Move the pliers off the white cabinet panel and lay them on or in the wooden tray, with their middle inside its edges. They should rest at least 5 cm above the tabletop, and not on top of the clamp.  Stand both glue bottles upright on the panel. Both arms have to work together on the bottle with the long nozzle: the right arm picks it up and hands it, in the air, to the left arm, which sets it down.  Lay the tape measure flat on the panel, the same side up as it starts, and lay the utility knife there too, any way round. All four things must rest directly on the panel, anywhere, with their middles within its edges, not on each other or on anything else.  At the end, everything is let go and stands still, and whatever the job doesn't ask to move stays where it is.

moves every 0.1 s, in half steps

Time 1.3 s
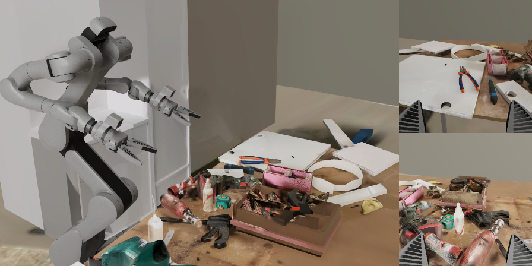C520 R453669643587536467465499406118e309618719 L497674765587538468465500406119e342620807

L515506494501500502487
L532512488501502504486
L569526474505504509493e585620541
L599534461506506511500e638662545
L620532449506506511500
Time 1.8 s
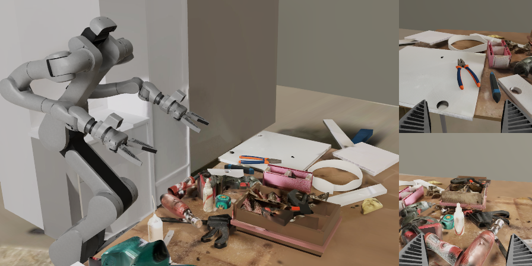C520 R453669643587536467465499406118e309618719 L510682760582547467463500407104e360640811

L628532448504504511500
L631532450507498512500
L630534448507492512500
L630534448507484512500
L630534448507478512500
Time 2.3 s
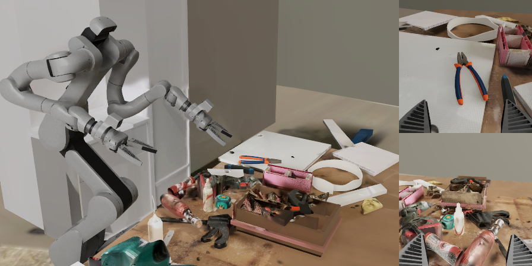C520 R453669643587536467465499406118e309618719 L539694748577559476469501405104e404665798

L622532444503476514500
L616532444501474515500
L584522456502480510500
L554510463500488506500
L529502487499494503500
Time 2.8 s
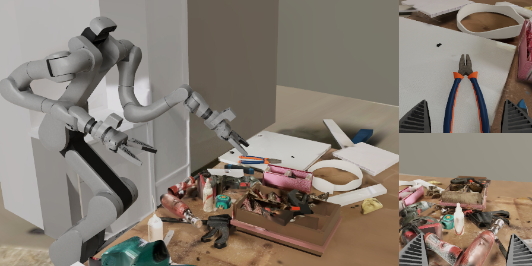C520 R453669643587536467465499406118e309618719 L559702738573567489484501401104e427665775

L513496495
L505496502
L503496501
L503496501
L503498501
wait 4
L510514498
L518530498
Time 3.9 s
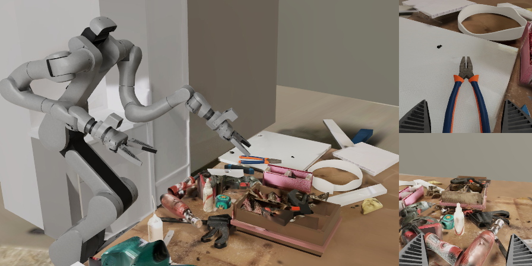C520 R453669643587536467465499406118e309618719 L561703739574567490485501401104e428665775

L524548495
L527556492
L518542491
L510524492e512502521
L504510494500500500460e511502519
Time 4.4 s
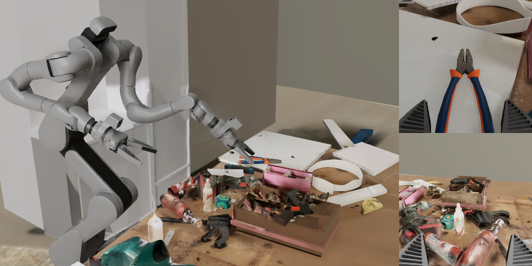C520 R453669643587536467465499406118e309618719 L566712738573567489485500401095e430665776

L504504505502500499460
L501500497500502500460
L499502498501502502460
L497504499501500502460
L497502497500500500460
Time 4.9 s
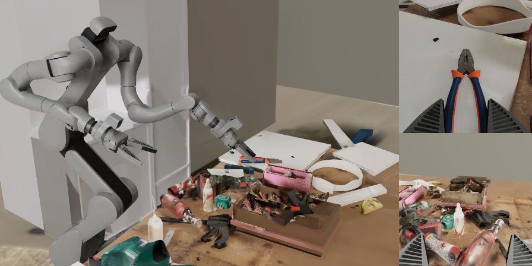C520 R453669643587536467465499406118e309618719 L566712738574567490485501401060e431665777

L497502497500500500460
L497484492
L498466488
L500436483
L504416482
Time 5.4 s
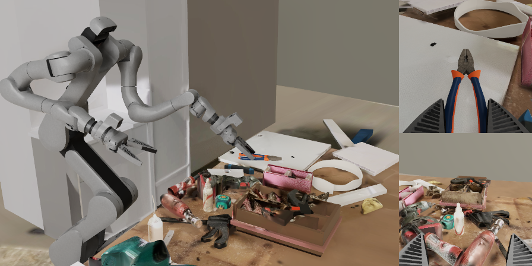C520 R453669643587536467465499406118e309618719 L565705735573568489485501401060e433664774

L504414482
L505422483
L504440488e508480440
L503454486
L499474479
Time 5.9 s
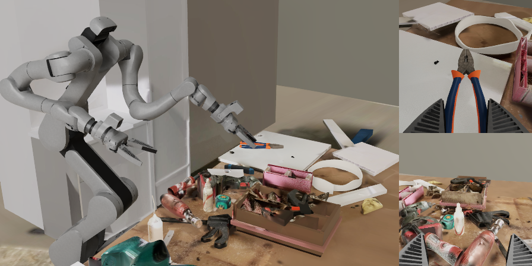C520 R453669643587536467465499406118e309618719 L566691733574567491486502401060e436660764

L498488482
L499496498
hold
hold
hold
L499494481500504500490
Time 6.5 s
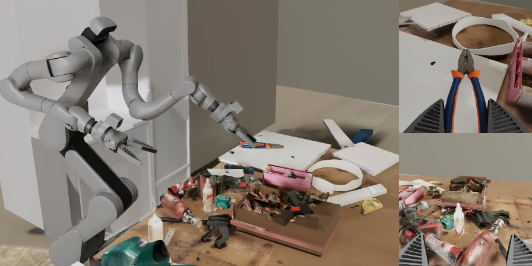C520 R453669643587536467465499406118e309618719 L566690731574567490485501401060e436659762

L497492463500508500490
L491486418500516500490
L489480389500522500490
L486476364498526501490
L489476366500526500490
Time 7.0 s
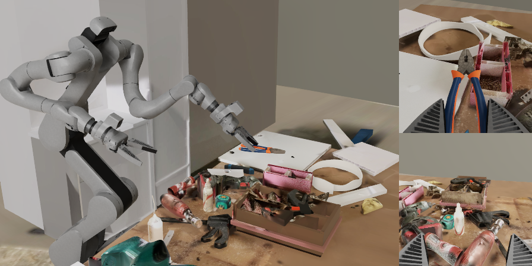C520 R453669643587536467465499406118e309618719 L563686707571567478469502405060e440655757

L487476362500528500490
L487478362500528500490
L486480358498528501490
L489482361500526500490
L494482362499526498490
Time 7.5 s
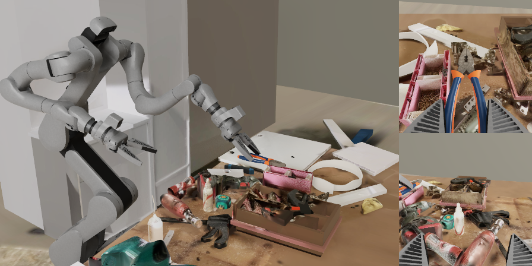C520 R453669643587536467465499406118e309618719 L558683672562568461447501415060e450648751

L493484360499528498490
L493486360499528498490
L493486360499526498490
L494486364499526496490
L498486367499526496490
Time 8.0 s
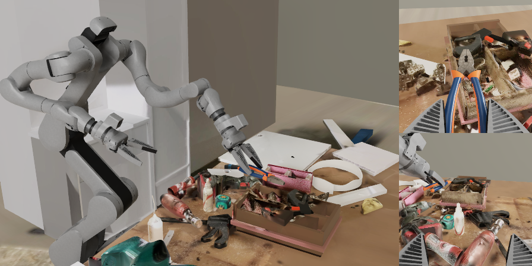C520 R453669643587536467465499406118e309618719 L554683638551568447428500431060e463633746

L499496387499522496490
L503502409500516496490
L505516445501508497490
L511522472499504498490
L508520488
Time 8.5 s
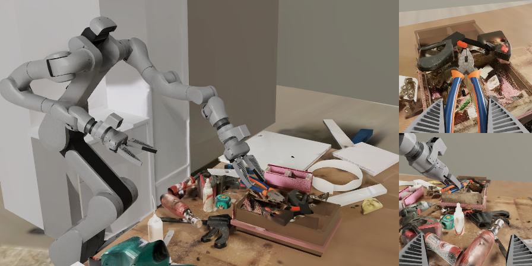C520 R453669643587536467465499406118e309618719 L554688622546568442421501439060e472615741

L502514493
L500504496497500499529
L501500497498500501529
L501500497498500501527e508492504
L499502498500500500506
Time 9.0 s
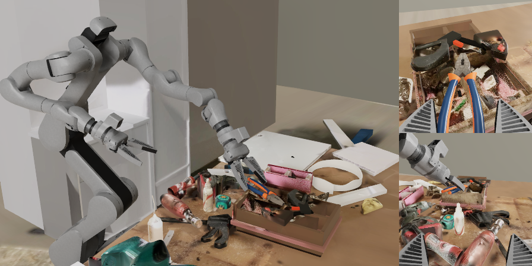C520 R453669643587536467465499406118e309618719 L553689620545567441420501440086e473614741

L508500505
L505500502
hold
hold
hold
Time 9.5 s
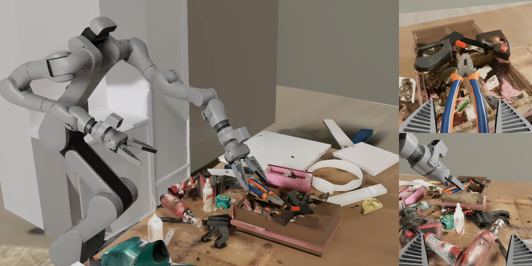C520 R453669643587536467465499406118e309618719 L554689621546567442420501439086e473613741

hold
hold
R498510482500500500467 L496486506
R496520465499500498467 L492472512
R494540426499500498484 L472466523501502502482
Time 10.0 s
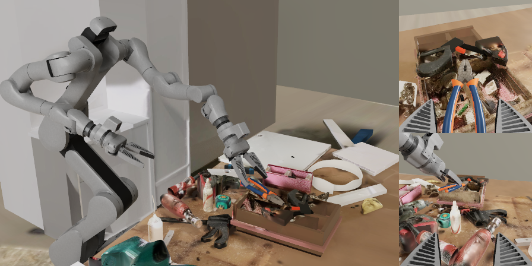C520 R451673638587536467465499406082e311622717 L553683621546566441420501440082e472618743

R491554395499500496505 L459462532501504502482
R494562379 L435466539500508500490e490570548
R495562376500500494500 L419476541500512500500e492568554
R496562374500500494500 L409498548502516499500
R495562372498500494500 L398510546500518500500
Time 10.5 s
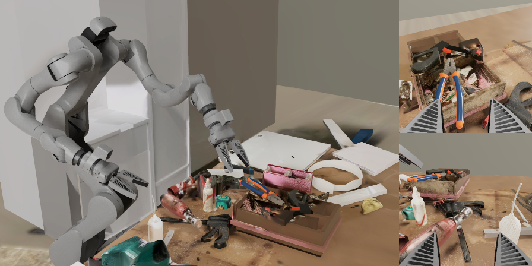C520 R447690608588534467465500406084e319642702 L535674629541565436415502448066e469634754

R496560374498500494500 L390522536501518502500
R497558377498498494500 L398528536501516502500
R500540408 L402530530499518503500
R502522435499500496500 L413532534500516500500
R503506469 L436530530502510499500
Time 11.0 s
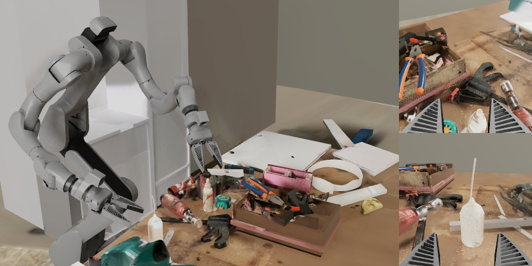C520 R446701586589532467465500406084e328653687 L512678635531563429408501461066e465645767

R504500488 L456526525503508501500
R504496499 L478516515
L490510508
L492508503
L492506503
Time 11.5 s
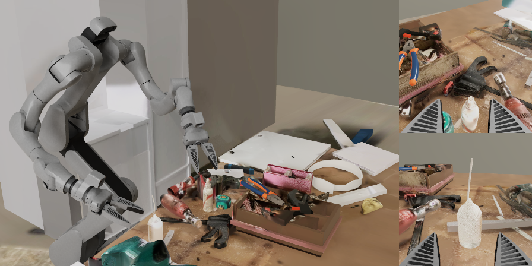C520 R446701585589531467465500406084e329653686 L508680637529564429407501463066e465647770

L495506504
L495506504
L496504501
hold
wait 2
L500524489
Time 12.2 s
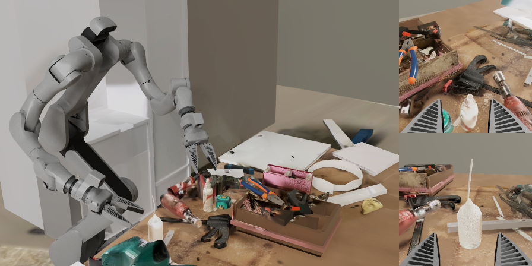C520 R446701585589531467465500406084e329653686 L507681637528565429407501464066e465647770

L503546480
L510568469
L514582463
L513576465
L515560471
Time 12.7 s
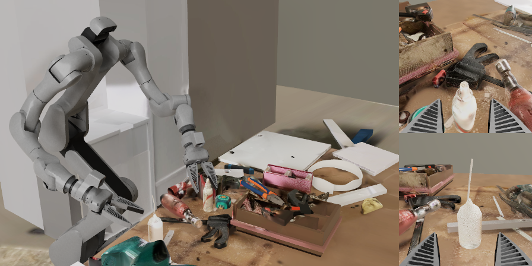C520 R446701585589531467465500406084e329653686 L508699630528565429407500464066e464647769

L513534478
L512518485
L509504490499500496460
L506498493499500498460
L507492495497500499460
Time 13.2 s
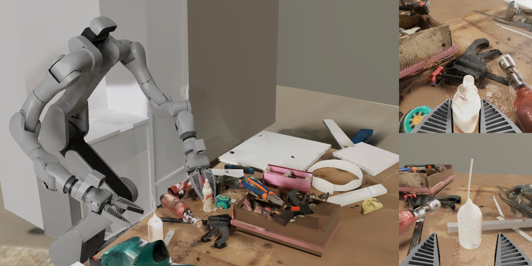C520 R446701585589531467465500406084e329653686 L509704628528565429407501464038e464646767

L505492496497500499463
L505494496497500499464
L505494496499500498464
L504478499
L503464501
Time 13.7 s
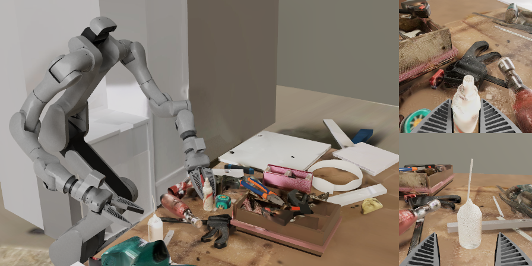C520 R446701585589531467465500406084e329653686 L509702627528565429407501464037e464646767

L504426500
L502400499
L499386496
L496390495
L497420497e522472483
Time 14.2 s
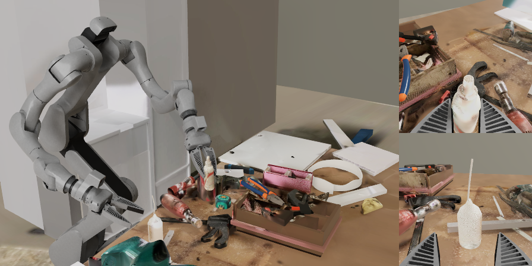C520 R446701585589531467465500406084e329653686 L509679627528565429407501464037e467642762

L497446497e519476493
L505476502
L503492501
hold
hold
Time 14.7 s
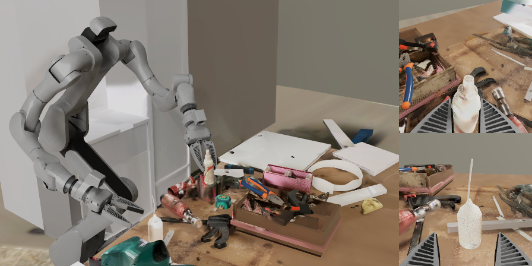C520 R446701585589531467465500406084e329653686 L510674627529564429407501464037e469639762

hold
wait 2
L512500515500498500490
L526500529500496500490
L557504562500490500490
L577510587501488502490
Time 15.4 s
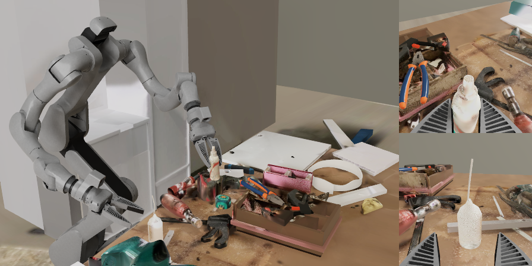C520 R446701585589531467465500406084e329653686 L517673635532564430408501460037e471640767

L591512603501486502490
L598512609502484499490
L595512608502484499490
L595514608502486499490
L595512608500486500490e520482582
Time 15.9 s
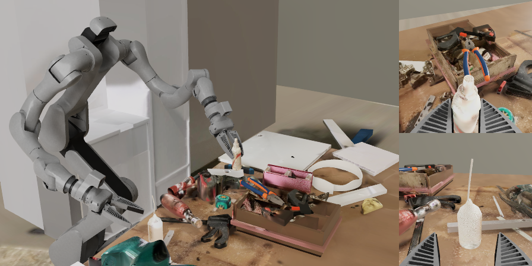C520 R446701585589531467465500406084e329653686 L540675660540564435414501449037e475639784

L597508607500486500490
L607506612502482499490
L604504609500484500490
L598506604498486501490
L602506607499484498490
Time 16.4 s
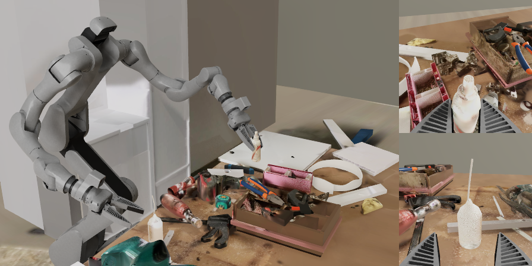C520 R446701585589531467465500406084e329653686 L564677687548565441422500438037e478633801

L602506607499484498490
L602508609499484498490e511456553
L605516611501484497490e510456545
L605520611501484497490
L594534599502486499490
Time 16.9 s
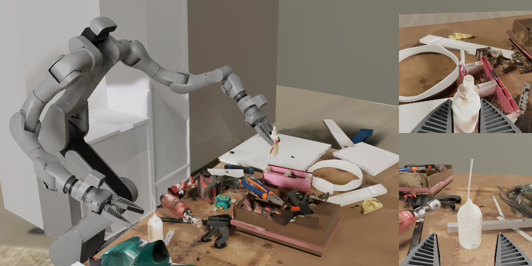C520 R446701585589531467465500406084e329653686 L588681712555565447430500428037e479625811

L585544590502488499490
L564554568499490498490
L548558550499492498490
L524560525
L510556511
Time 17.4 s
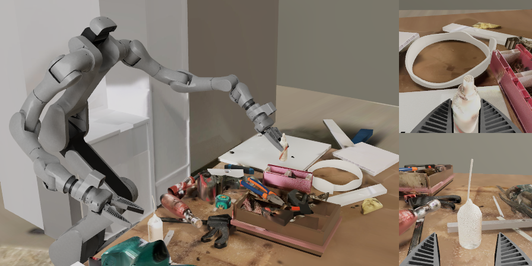C520 R446701585589531467465500406084e329653686 L600694725559565451435501424037e480624811

L503536501
L498528501
L500514500500502500534
L500508500500502500534
L503502501501500497531e495508498
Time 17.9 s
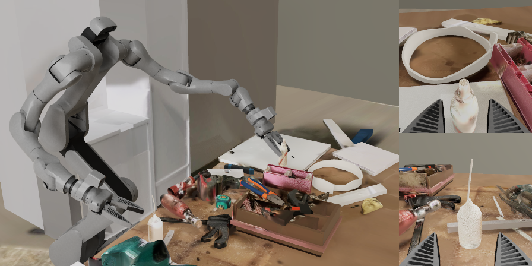C520 R446701585589531467465500406084e329653686 L600699725558565451435500424065e480625810

L503500501501500497507
L497504499
L496506501
L499504503
hold
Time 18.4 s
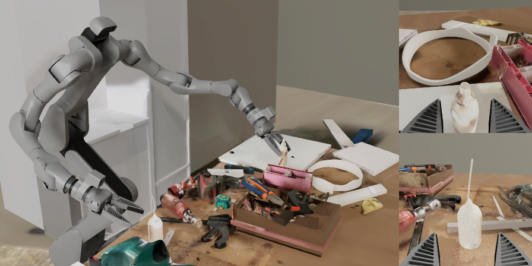C520 R446701585589531467465500406084e329653686 L600699724559564451435501424068e480626810

hold
hold
hold
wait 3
L490486508
L480470516
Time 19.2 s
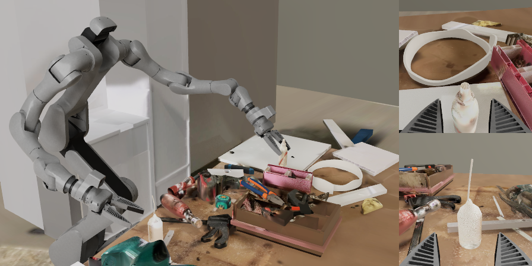C520 R446701585589531467465500406084e329653686 L599696725559564450435501424068e478626812

L452454531
L430442541501496502500
L403470532503492503472
L383502513503490503472
L361540487504488505486
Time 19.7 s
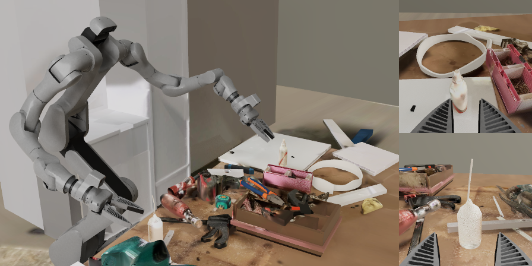C520 R446701585589531467465500406084e329653686 L581685732563563456441502419037e465635822

L354560473502484506500
L347568461501484508500
L349564462500484506500
L354556462498484507500e397572470
L360554468498482505500e399554475
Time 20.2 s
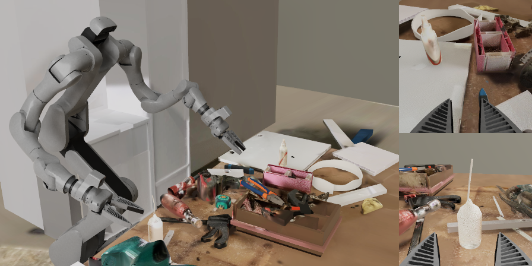C520 R446701585589531467465500406084e329653686 L548699726567566467455502411038e442656816

L399538475499486503500
L432526484499492503500
L473508495
L489502498
hold
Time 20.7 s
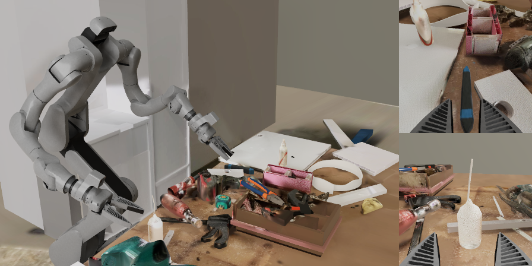C520 R446701585589531467465500406084e329653686 L536703723568567470459501409038e432661813

hold
hold
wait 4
L507514495500500500510
L515528490500502500510
L521544488500502500506
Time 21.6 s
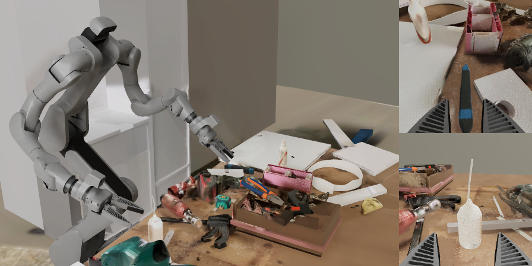C520 R446701585589531467465500406084e329653686 L537707722568567470459501409046e433660814

L528550490
L521540492
L514522497
L508508497500502500460
L504502499500502500460
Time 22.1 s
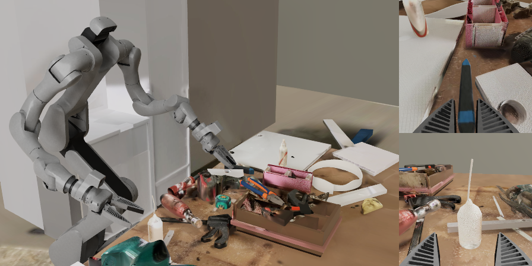C520 R446701585589531467465500406084e329653686 L540714721568567470458501409025e435659814

L502500499500500500471
L502500499500500500479
L502500499500500500479
L502500499500500500479
L502484499
L502468499
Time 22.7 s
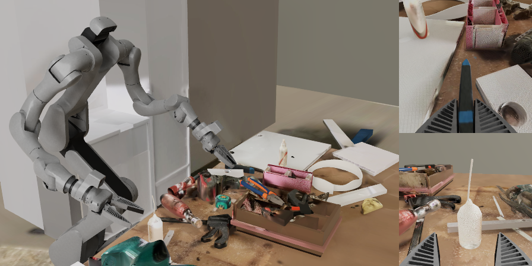C520 R446701585589531467465500406084e329653686 L541712721568567470459502409022e436659814

L505442507
L509426512
L510436511
L508458505
L503480501e514494503
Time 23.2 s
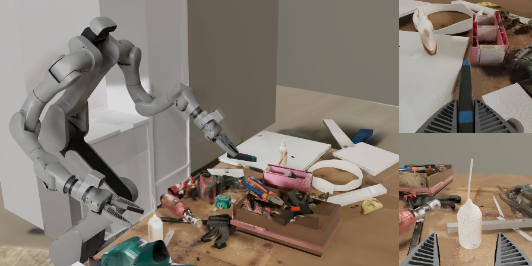C520 R446701585589531467465500406084e329653686 L543699724568567470459501409022e438660811

L499492498e509494507
hold
hold
hold
hold
L510502511
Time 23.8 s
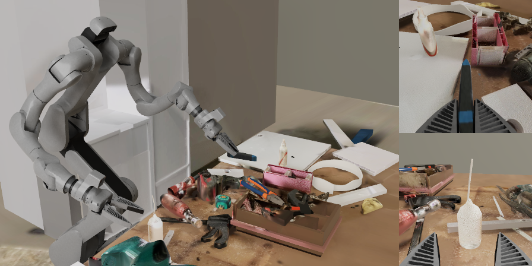C520 R446701585589531467465500406084e329653686 L543699724568567470458502409022e439658813

L522504526
L551506558
L572508580
L587510598e539436577
L591512601e540430573
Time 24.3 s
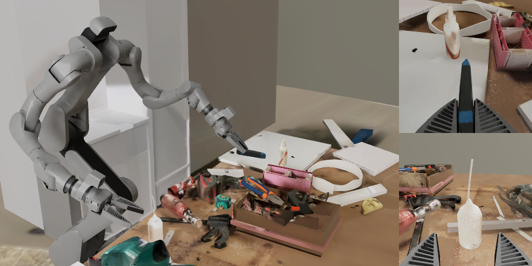C520 R446701585589531467465500406084e329653686 L558701740567567469458500409022e444650824

L585516597
L572520584
L549528559
L534530539
L514528514
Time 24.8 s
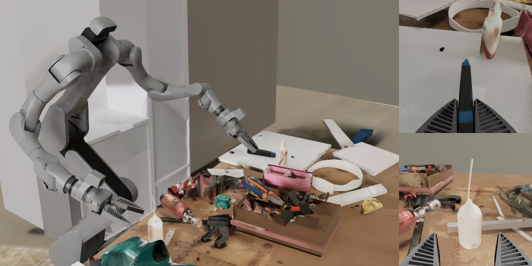C520 R446701585589531467465500406084e329653686 L571708754568567470459501409022e449641832

L507518506
L503508501500502500527
L501502502500502500527
L501500502500500500525
L501500502500500500505
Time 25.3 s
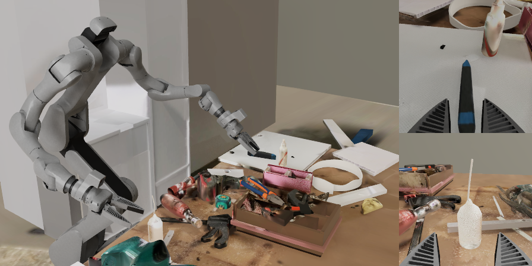C520 R446701585589531467465500406084e329654685 L571709755568567469458501409046e449641833

hold
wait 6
R512510493 L496488501
R527520486 L492476503
R550532475 L482454504
R565540468 L477440506
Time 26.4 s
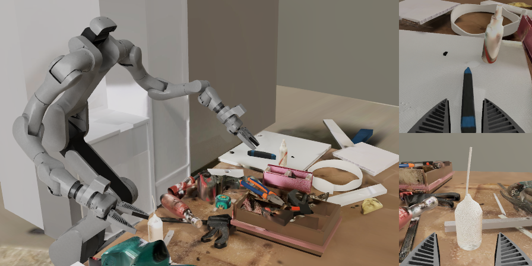C520 R452706582589532467465500406084e334657682 L570702756568566469458501409046e448640834

R567532469 L478450504
R560524472 L481468501
R551518477 L487486500
R546516481 L493498498
R533510486 L495504498e503486509
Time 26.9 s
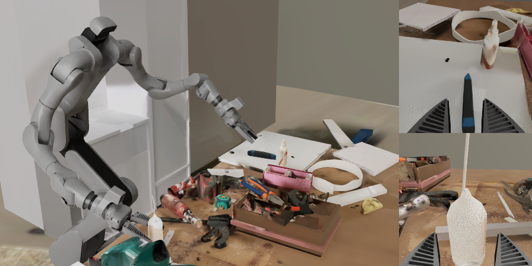C520 R465713577589531467465500406084e345662675 L568695756568567469458501409046e447639835

R522506490 L495504498e506482511
R511502496500500500460
R504500499500500500460
R500502500500500500460
R500502500500500500460
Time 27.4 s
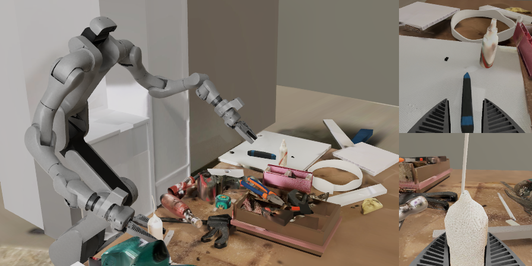C520 R467713576589531467465500406053e347662674 L568696757568567470458501409046e448638836

R500502500500500500460
R500502500500500500460
R500484500
R500468500
R497428499
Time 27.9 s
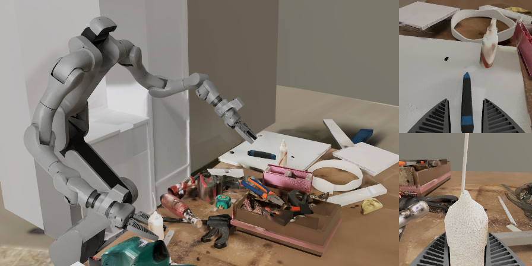C520 R468708576589531467465500406053e346662674 L568696756568567469458501409046e448637836

R496400500
R499390503
R498396505 Le505488507
R497426503 Le505486509
R499454503 L501498504
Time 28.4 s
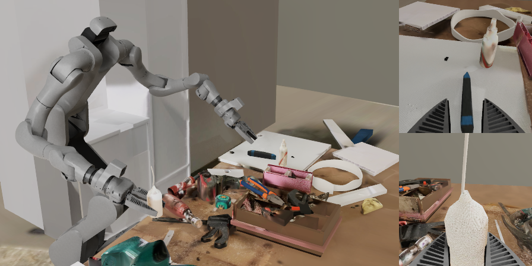C520 R467685576589530467465500406053e340659672 L568696756568567469458501409046e449636837

R499480503
R498490501
hold
hold
hold
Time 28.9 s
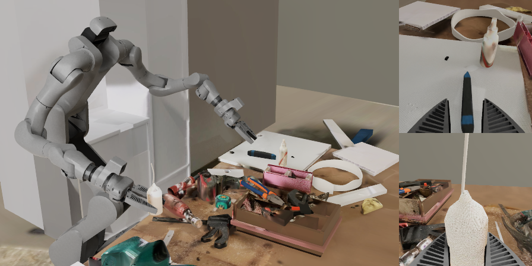C520 R467684576589531467465500406053e339658672 L568696757568567470458501409046e449636837

hold
hold
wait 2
R509500514500498500490 L495494491500504500540
R517500530500494500490 L487490483499506498540
R540502568500488500490 L470478458499514498523
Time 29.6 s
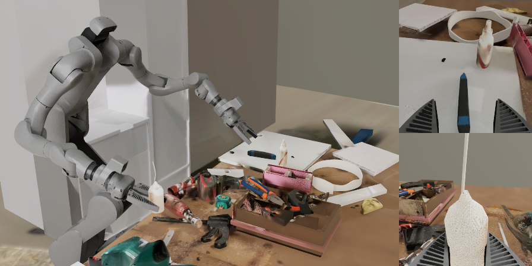C520 R470683580590530469468500405053e339658672 L566694754567566467455501410083e449635838

R554502595500482500490 L454468440499522498500
R564500611500478500490 L443460427499528496500
R566502614498478501490 L437458423499530496500
R569500617498478501490 L434458420497532497500
R568498614500478500490 L434458420497532499500
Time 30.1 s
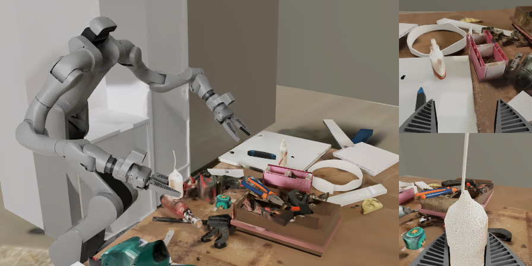C520 R485684608594531486485501401053e339659673 L552684735559563450435501424084e449631841

R569494613500478500490 L437456421499532496500
R571492612497478499490 L439452420499530496500e524466506
R573492612497478499490 L441450422499530496500e527466503
R573492612499478498490 L446442422496530495500
R573490612499478498490 L445442420496530495500
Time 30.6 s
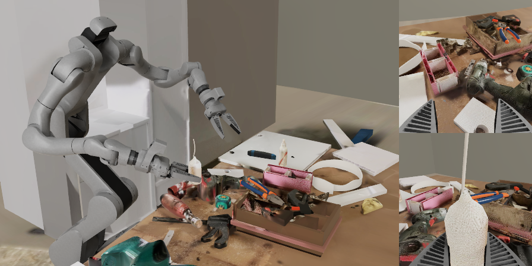C520 R502685638595531505505501400053e345661671 L535673714545561434418500443084e455624841

R572490610497478499490 L442446419496532495500
R572492608497480499490 L448450428496528495500
R572492608497480499490 L457452437496524495500
R574492607499478498490 L471464455499518496500e528478490
R576492606499478498490 L485474471499512496500e521478494
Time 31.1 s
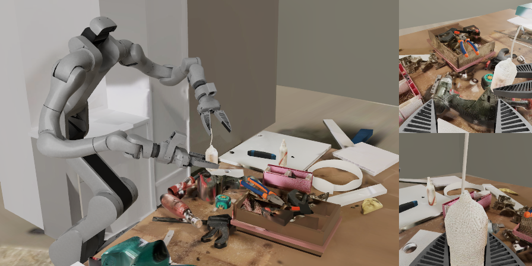C520 R519685668592531523524501403053e358664669 L523664699531558425408501462084e462621837

R572490603497480499490 L498482488
R569488600497480497490 L501492497
R554488572499486496490 L502496499
R537490544499492498490 L502496499
R520492520 Le505488502
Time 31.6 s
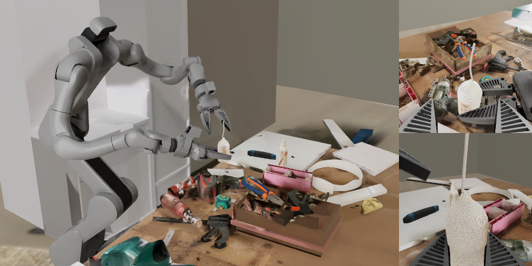C520 R531684686589531534536500407053e371666668 L523663698530557424407501463084e463619837

R509496507 Le505488502
L504496500
hold
hold
hold
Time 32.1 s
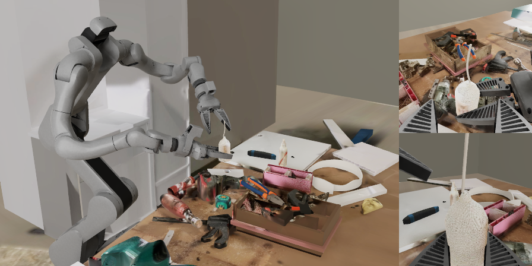C520 R532684687589531534536500407052e372666668 L523662698531557424407501464084e463618837

hold
hold
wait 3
L505514485
L509526471
L521536452
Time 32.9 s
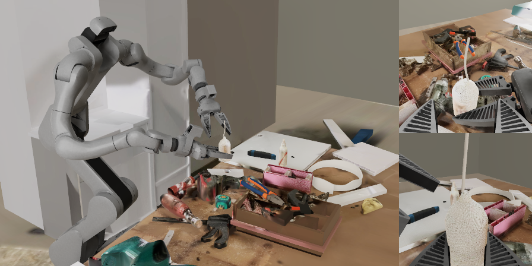C520 R532684687589531534536500407052e373666668 L523667694530558424407501464084e465620834

L526544437
L525538440
L522528449
L515518467
L509510478
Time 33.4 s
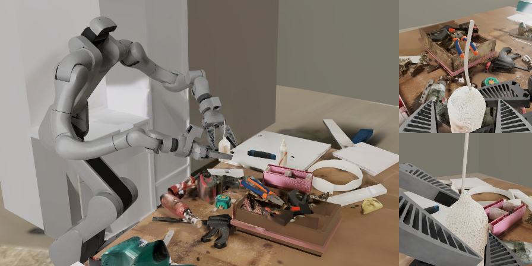C520 R532684687589531534536500407052e373666668 L528676683531558424407501463085e470627825

L505502490500500500460
L500498496500500500460
L500498500500500500460
L501502502502500499460
L501502502502500499460
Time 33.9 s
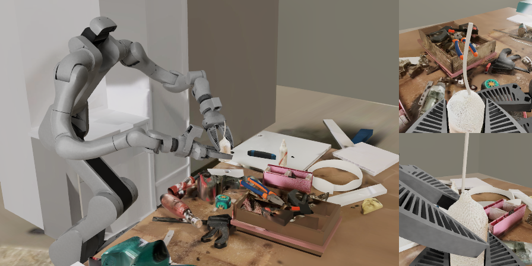C520 R532684687589531534536500407052e373666668 L528676682531557424407501463052e471627824

L501502502500500500460
hold
hold
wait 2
R500500500500500500534
R500500500500500500534
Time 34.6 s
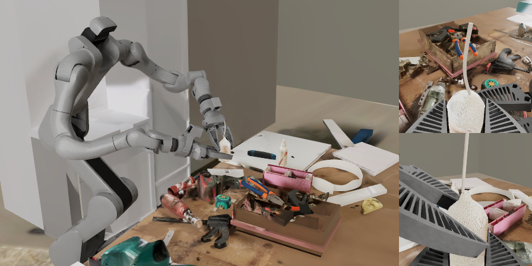C520 R532684687589531534536500407066e373666668 L528676682531557424407501463052e471627824

R500500500500500500531
R500500500500500500507
hold
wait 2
R487496494
R472492489
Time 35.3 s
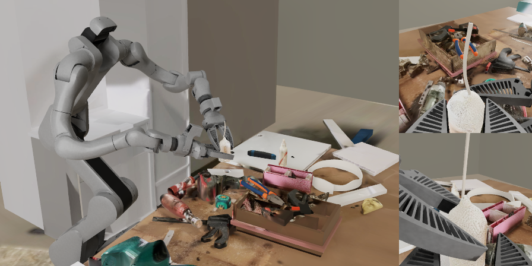C520 R531682686589530534536499407084e370666668 L528676682531557424407501463052e471627824

R438486472 L513500512500496500490
R411484460501504502500 L525502527500494500490
R391492448500512504500 L552508560500486500490
R382498441500516506500 L572514584500480500490
R376504431502522506500 L584520599501478502490
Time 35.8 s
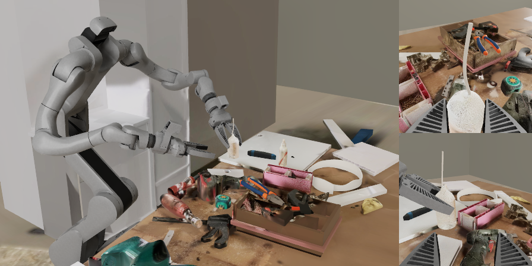C520 R509676672592530526527499404084e350662670 L541677695539557428411502453052e467625829

R375508427502526506500 L586524605501476502490
R374506425502528506500 L588522606501476502490e470500528
R375504422502528506500 L586524605501476502490e472506523
R375504422502528506500 L583526604501476502490
R377502422502530506500 L583524604501478502490
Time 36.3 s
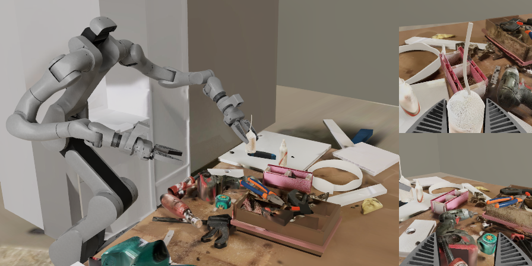C520 R480674651595532503503499400084e324649684 L563682721553558437423501436052e462624836

R379502421503528503500 L590520605500476500490
R384500421503528503500 L593518606500476500490e492506503
R411504443501520504500 L593520606500476500490
R440504465501514504500 L587524602498476501490
R470502483501508502500 L587526598500476500490
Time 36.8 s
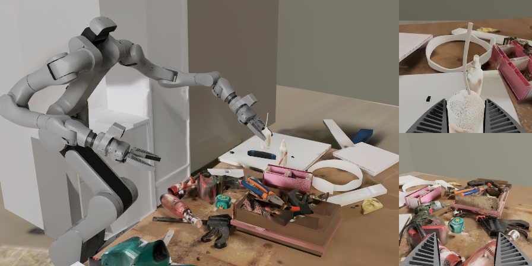C520 R460673636593534487486500401084e312636699 L586688748564558450438501421052e461624836

R488502496 L590524595499478498490
R496502500 L575532575497482499490
L561540563497484499490
L539542537499490498490
L524542519
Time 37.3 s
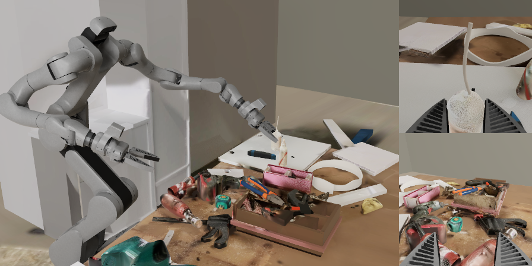C520 R459673636593534486485500401084e312635700 L600698765571558459449502414052e464626832

L510528503
L506516500e500516489
L505504496498500501535e499512492
L500504494498498501535
L497502497500500500532
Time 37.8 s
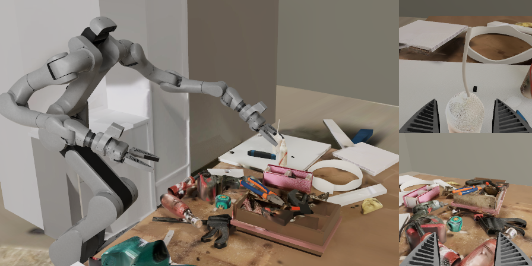C520 R459673636593534486485500401084e312635700 L601701765571557459449501414081e464628830

L498502501500500500508
hold
hold
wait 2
L486486507
L474472516
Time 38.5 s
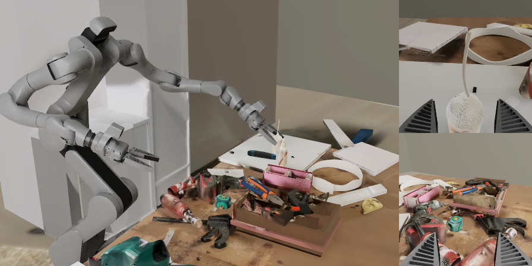C520 R459673636593534486485500401084e312635700 L600699766571556458449501414085e462627833

L443450532
L420434544
L427452538
L439482527506502504500
L466500512
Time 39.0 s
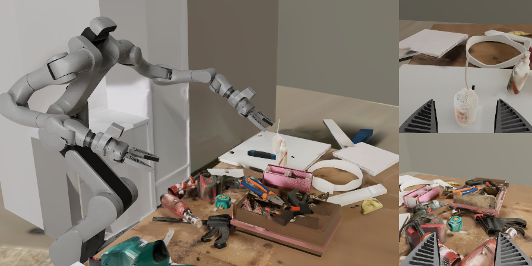C520 R459673636593534486485500401084e312635700 L588684773572556459449502414085e451622844

L484506504
L493508498
L497504499
hold
hold
hold
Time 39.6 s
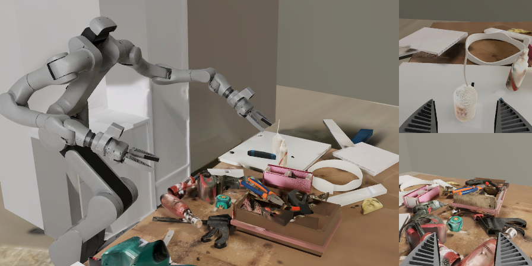C520 R459673636593534486485500401084e312635700 L586685774571557459449502414085e451622845

hold
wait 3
L491500482501500502500
L485502465501502504500
L466500421502508506500
L453496391502510506500
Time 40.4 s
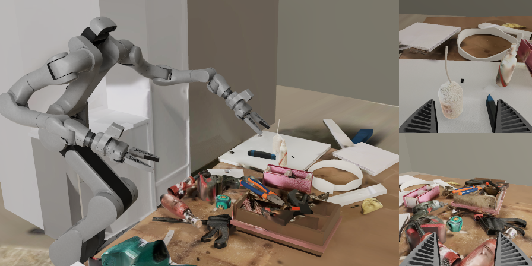C520 R459673636593534486485500401084e312635700 L581687764568561459447501415085e453624842

L446492371503512508500
L446492366505514507500
L447488362505514507500
L449486363505512507500e547538431
L448486359505512507500
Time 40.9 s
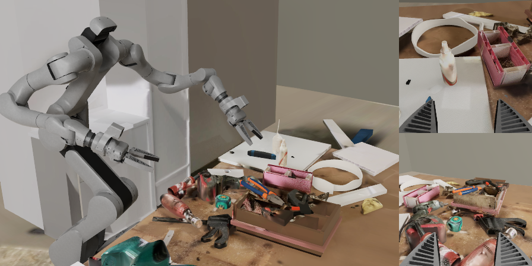C520 R459673636593534486485500401084e312635700 L567689733558569456439502421085e462631829

L447484357504514505500
L445486358502514506500
L446488360503512508500
L444490361505512507500e549500401
L443488357505514507500e549488401
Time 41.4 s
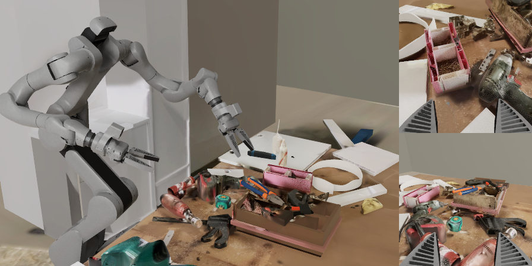C520 R459673636593534486485500401084e312635700 L551690700548575454430501429085e473636806

L455486367504512505500
L449490363505512507500
L442502361505512507500
L442504359505512507500e529458393
L446510364507512506500e530442397
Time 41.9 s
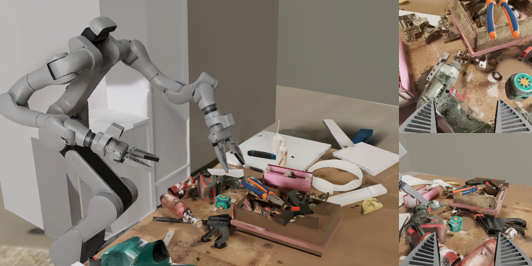C520 R459673636593534486485500401084e312635700 L537693668538581455422501437085e480631780

L457506367506510504500
L456508369504510505500
L451510369504510505500
L468504401501506504500
L480494429501504502500
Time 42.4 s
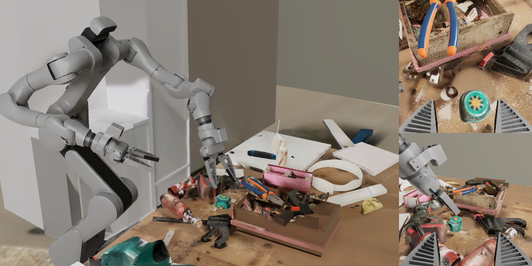C520 R459673636593534486485500401084e312635700 L526698641530585457418501443085e481617756

L496494465e500464472
L498490482e504482492
L506490493
L505496496
L502496495
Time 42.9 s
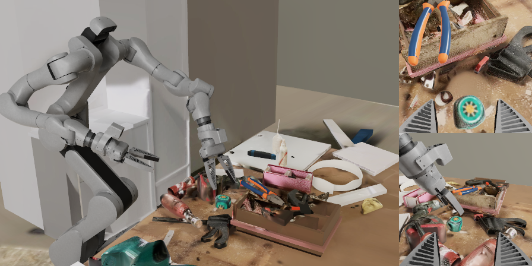C520 R459673636593534486485500401084e312635700 L525697639530585458417501444085e481613752

L500498496
hold
hold
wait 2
L500516494
L502534489
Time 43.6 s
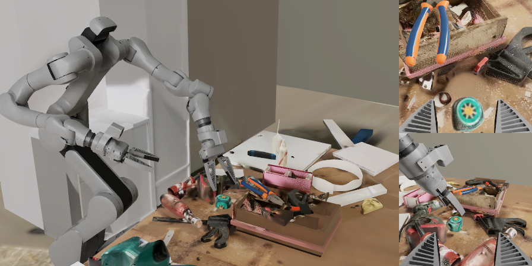C520 R459673636593534486485500401084e312635700 L525699637530585457417501444085e481613752

L503554490
L503562490
L500560496
L498554501
L497538503
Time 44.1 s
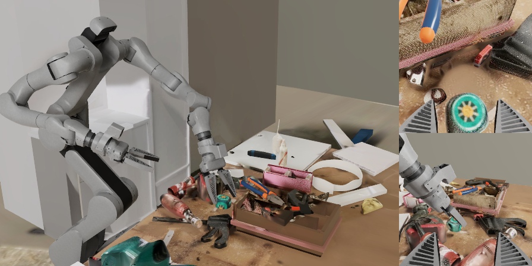C520 R459673636593534486485500401084e312635700 L525712636530585457417501443085e478614748

L497528503
L499514503499500498495
L501506502499500498495
L503502503500500500490
L503502503502500499490
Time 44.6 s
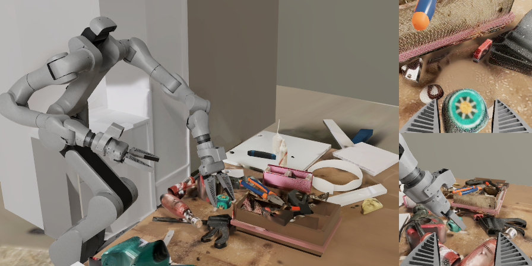C520 R459673636593534486485500401084e312635700 L525715636530585457417500444074e478615749

L503502501502500499490
L502500499500500500490
L503500501500500500490
L503500501500500500490
L502500499500500500495
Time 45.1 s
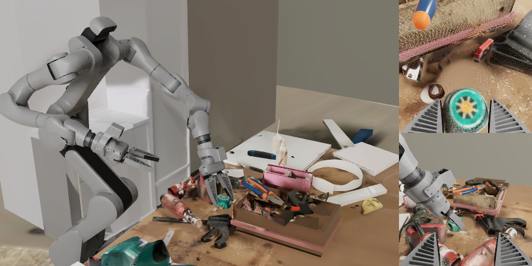C520 R459673636593534486485500401084e312635700 L525715636530585457417501444066e478615748

L500500500500500500495
L502482499500500500495
L501466497500500500505
L502428495
L504400492
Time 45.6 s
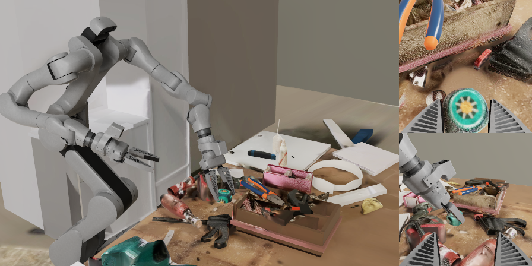C520 R459673636593534486485500401084e312635700 L526706636530585457418501443066e479613749

L505388492
L500392494
L498420494
L496448495
L495476498e507476502
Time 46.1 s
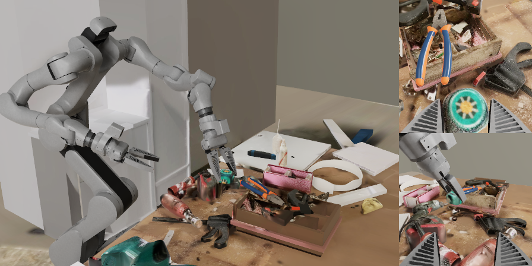C520 R459673636593534486485500401084e312635700 L526687634530585457417501444066e482606749

L496492500e507482502
L508494504
L505496502
hold
hold
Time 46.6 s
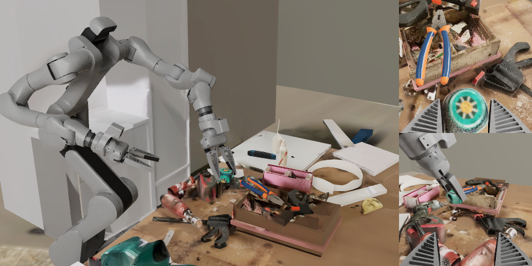C520 R459673636593534486485500401084e312635700 L526686635530585457417501444066e482604749

hold
hold
hold
L508500516
L516502531
L533506571500498500500
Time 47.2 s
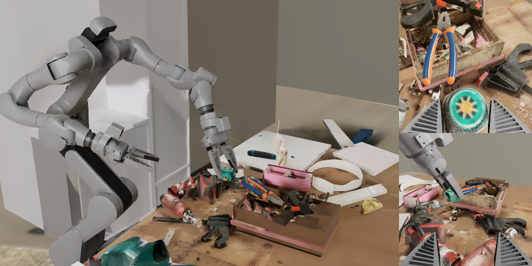C520 R459673636593534486485500401084e312635700 L529684638531584456418500443066e484605754

L544510603502496499500
L558514628e532524605
L557516632503496501500e530508610
L570510636502494499500
L568508633500494500500
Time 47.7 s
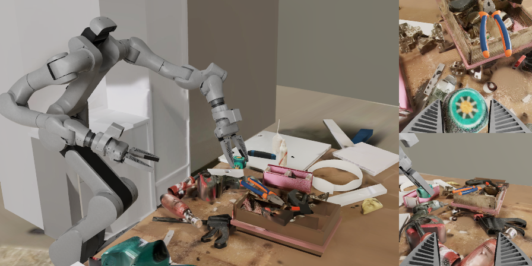C520 R459673636593534486485500401084e312635700 L543685667533584457420501440066e490610778

L559518632503496501500
L560524633503494501500e505480600
L559530632503494501500e500472598
L567526629502494499500
L571530627501494497500
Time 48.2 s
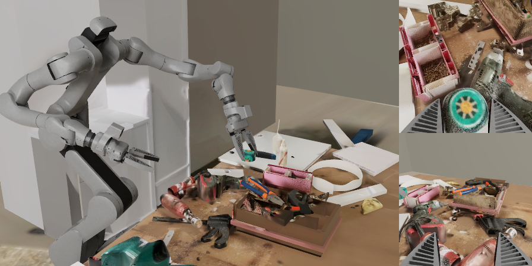C520 R459673636593534486485500401084e312635700 L557691697533585459422500437066e490606800

L564538626
L559546625502494499500
L558548622502494499500
L546550602
L538552586500496500500
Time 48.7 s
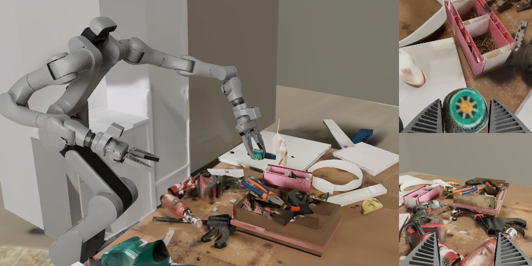C520 R459673636593534486485500401084e312635700 L570701723535585460424501435066e487604813

L525550555
L514550533
L502538512
L500526504
L496514500500500500524
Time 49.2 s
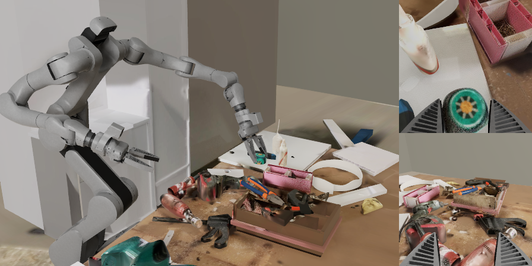C520 R459673636593534486485500401084e312635700 L573710729536585461425501434070e486605814

L496508501500500500524
L498506501500500500516
L498504501
L498504501
L499504503
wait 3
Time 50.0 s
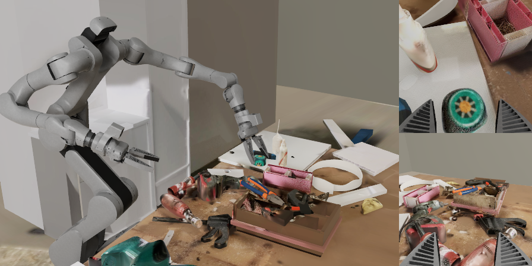C520 R459673636593534486485500401084e312635700 L573711729536585460425501434088e486605815

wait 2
L497482503
L494466507
L486436514
L484408521
L488420519
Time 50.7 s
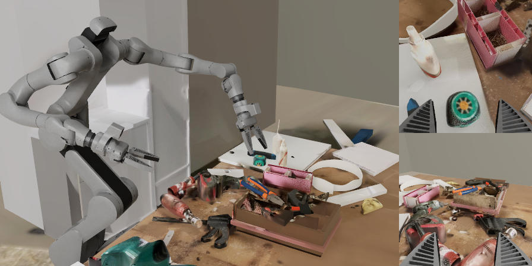C520 R459673636593534486485500401084e312635700 L571697731536584460425500434088e484601820

L491446516
L493476509
L498490505
L497500503
hold
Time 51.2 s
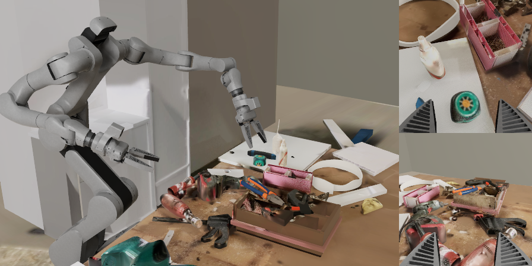C520 R459673636593534486485500401084e312635700 L570692733536584460425501434088e484599822

hold
hold
hold
hold
hold
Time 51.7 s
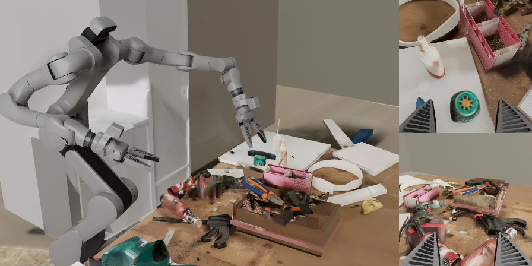C520 R459673636593534486485500401084e312635700 L570692733536584460425501434088e484599822

hold
hold
hold
hold
hold
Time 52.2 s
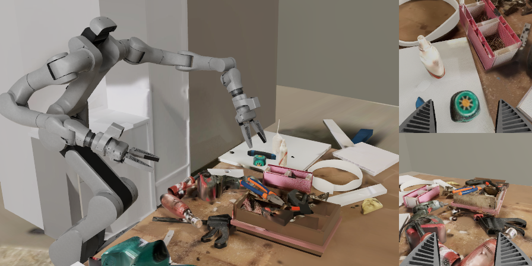C520 R459673636593534486485500401084e312635700 L570692733536585460425501434088e484599822

hold
hold
hold
hold
hold
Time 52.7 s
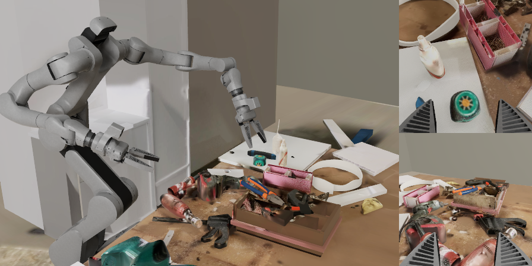C520 R459673636593534486485500401084e312635700 L570692733536585460425501434088e484599822

done
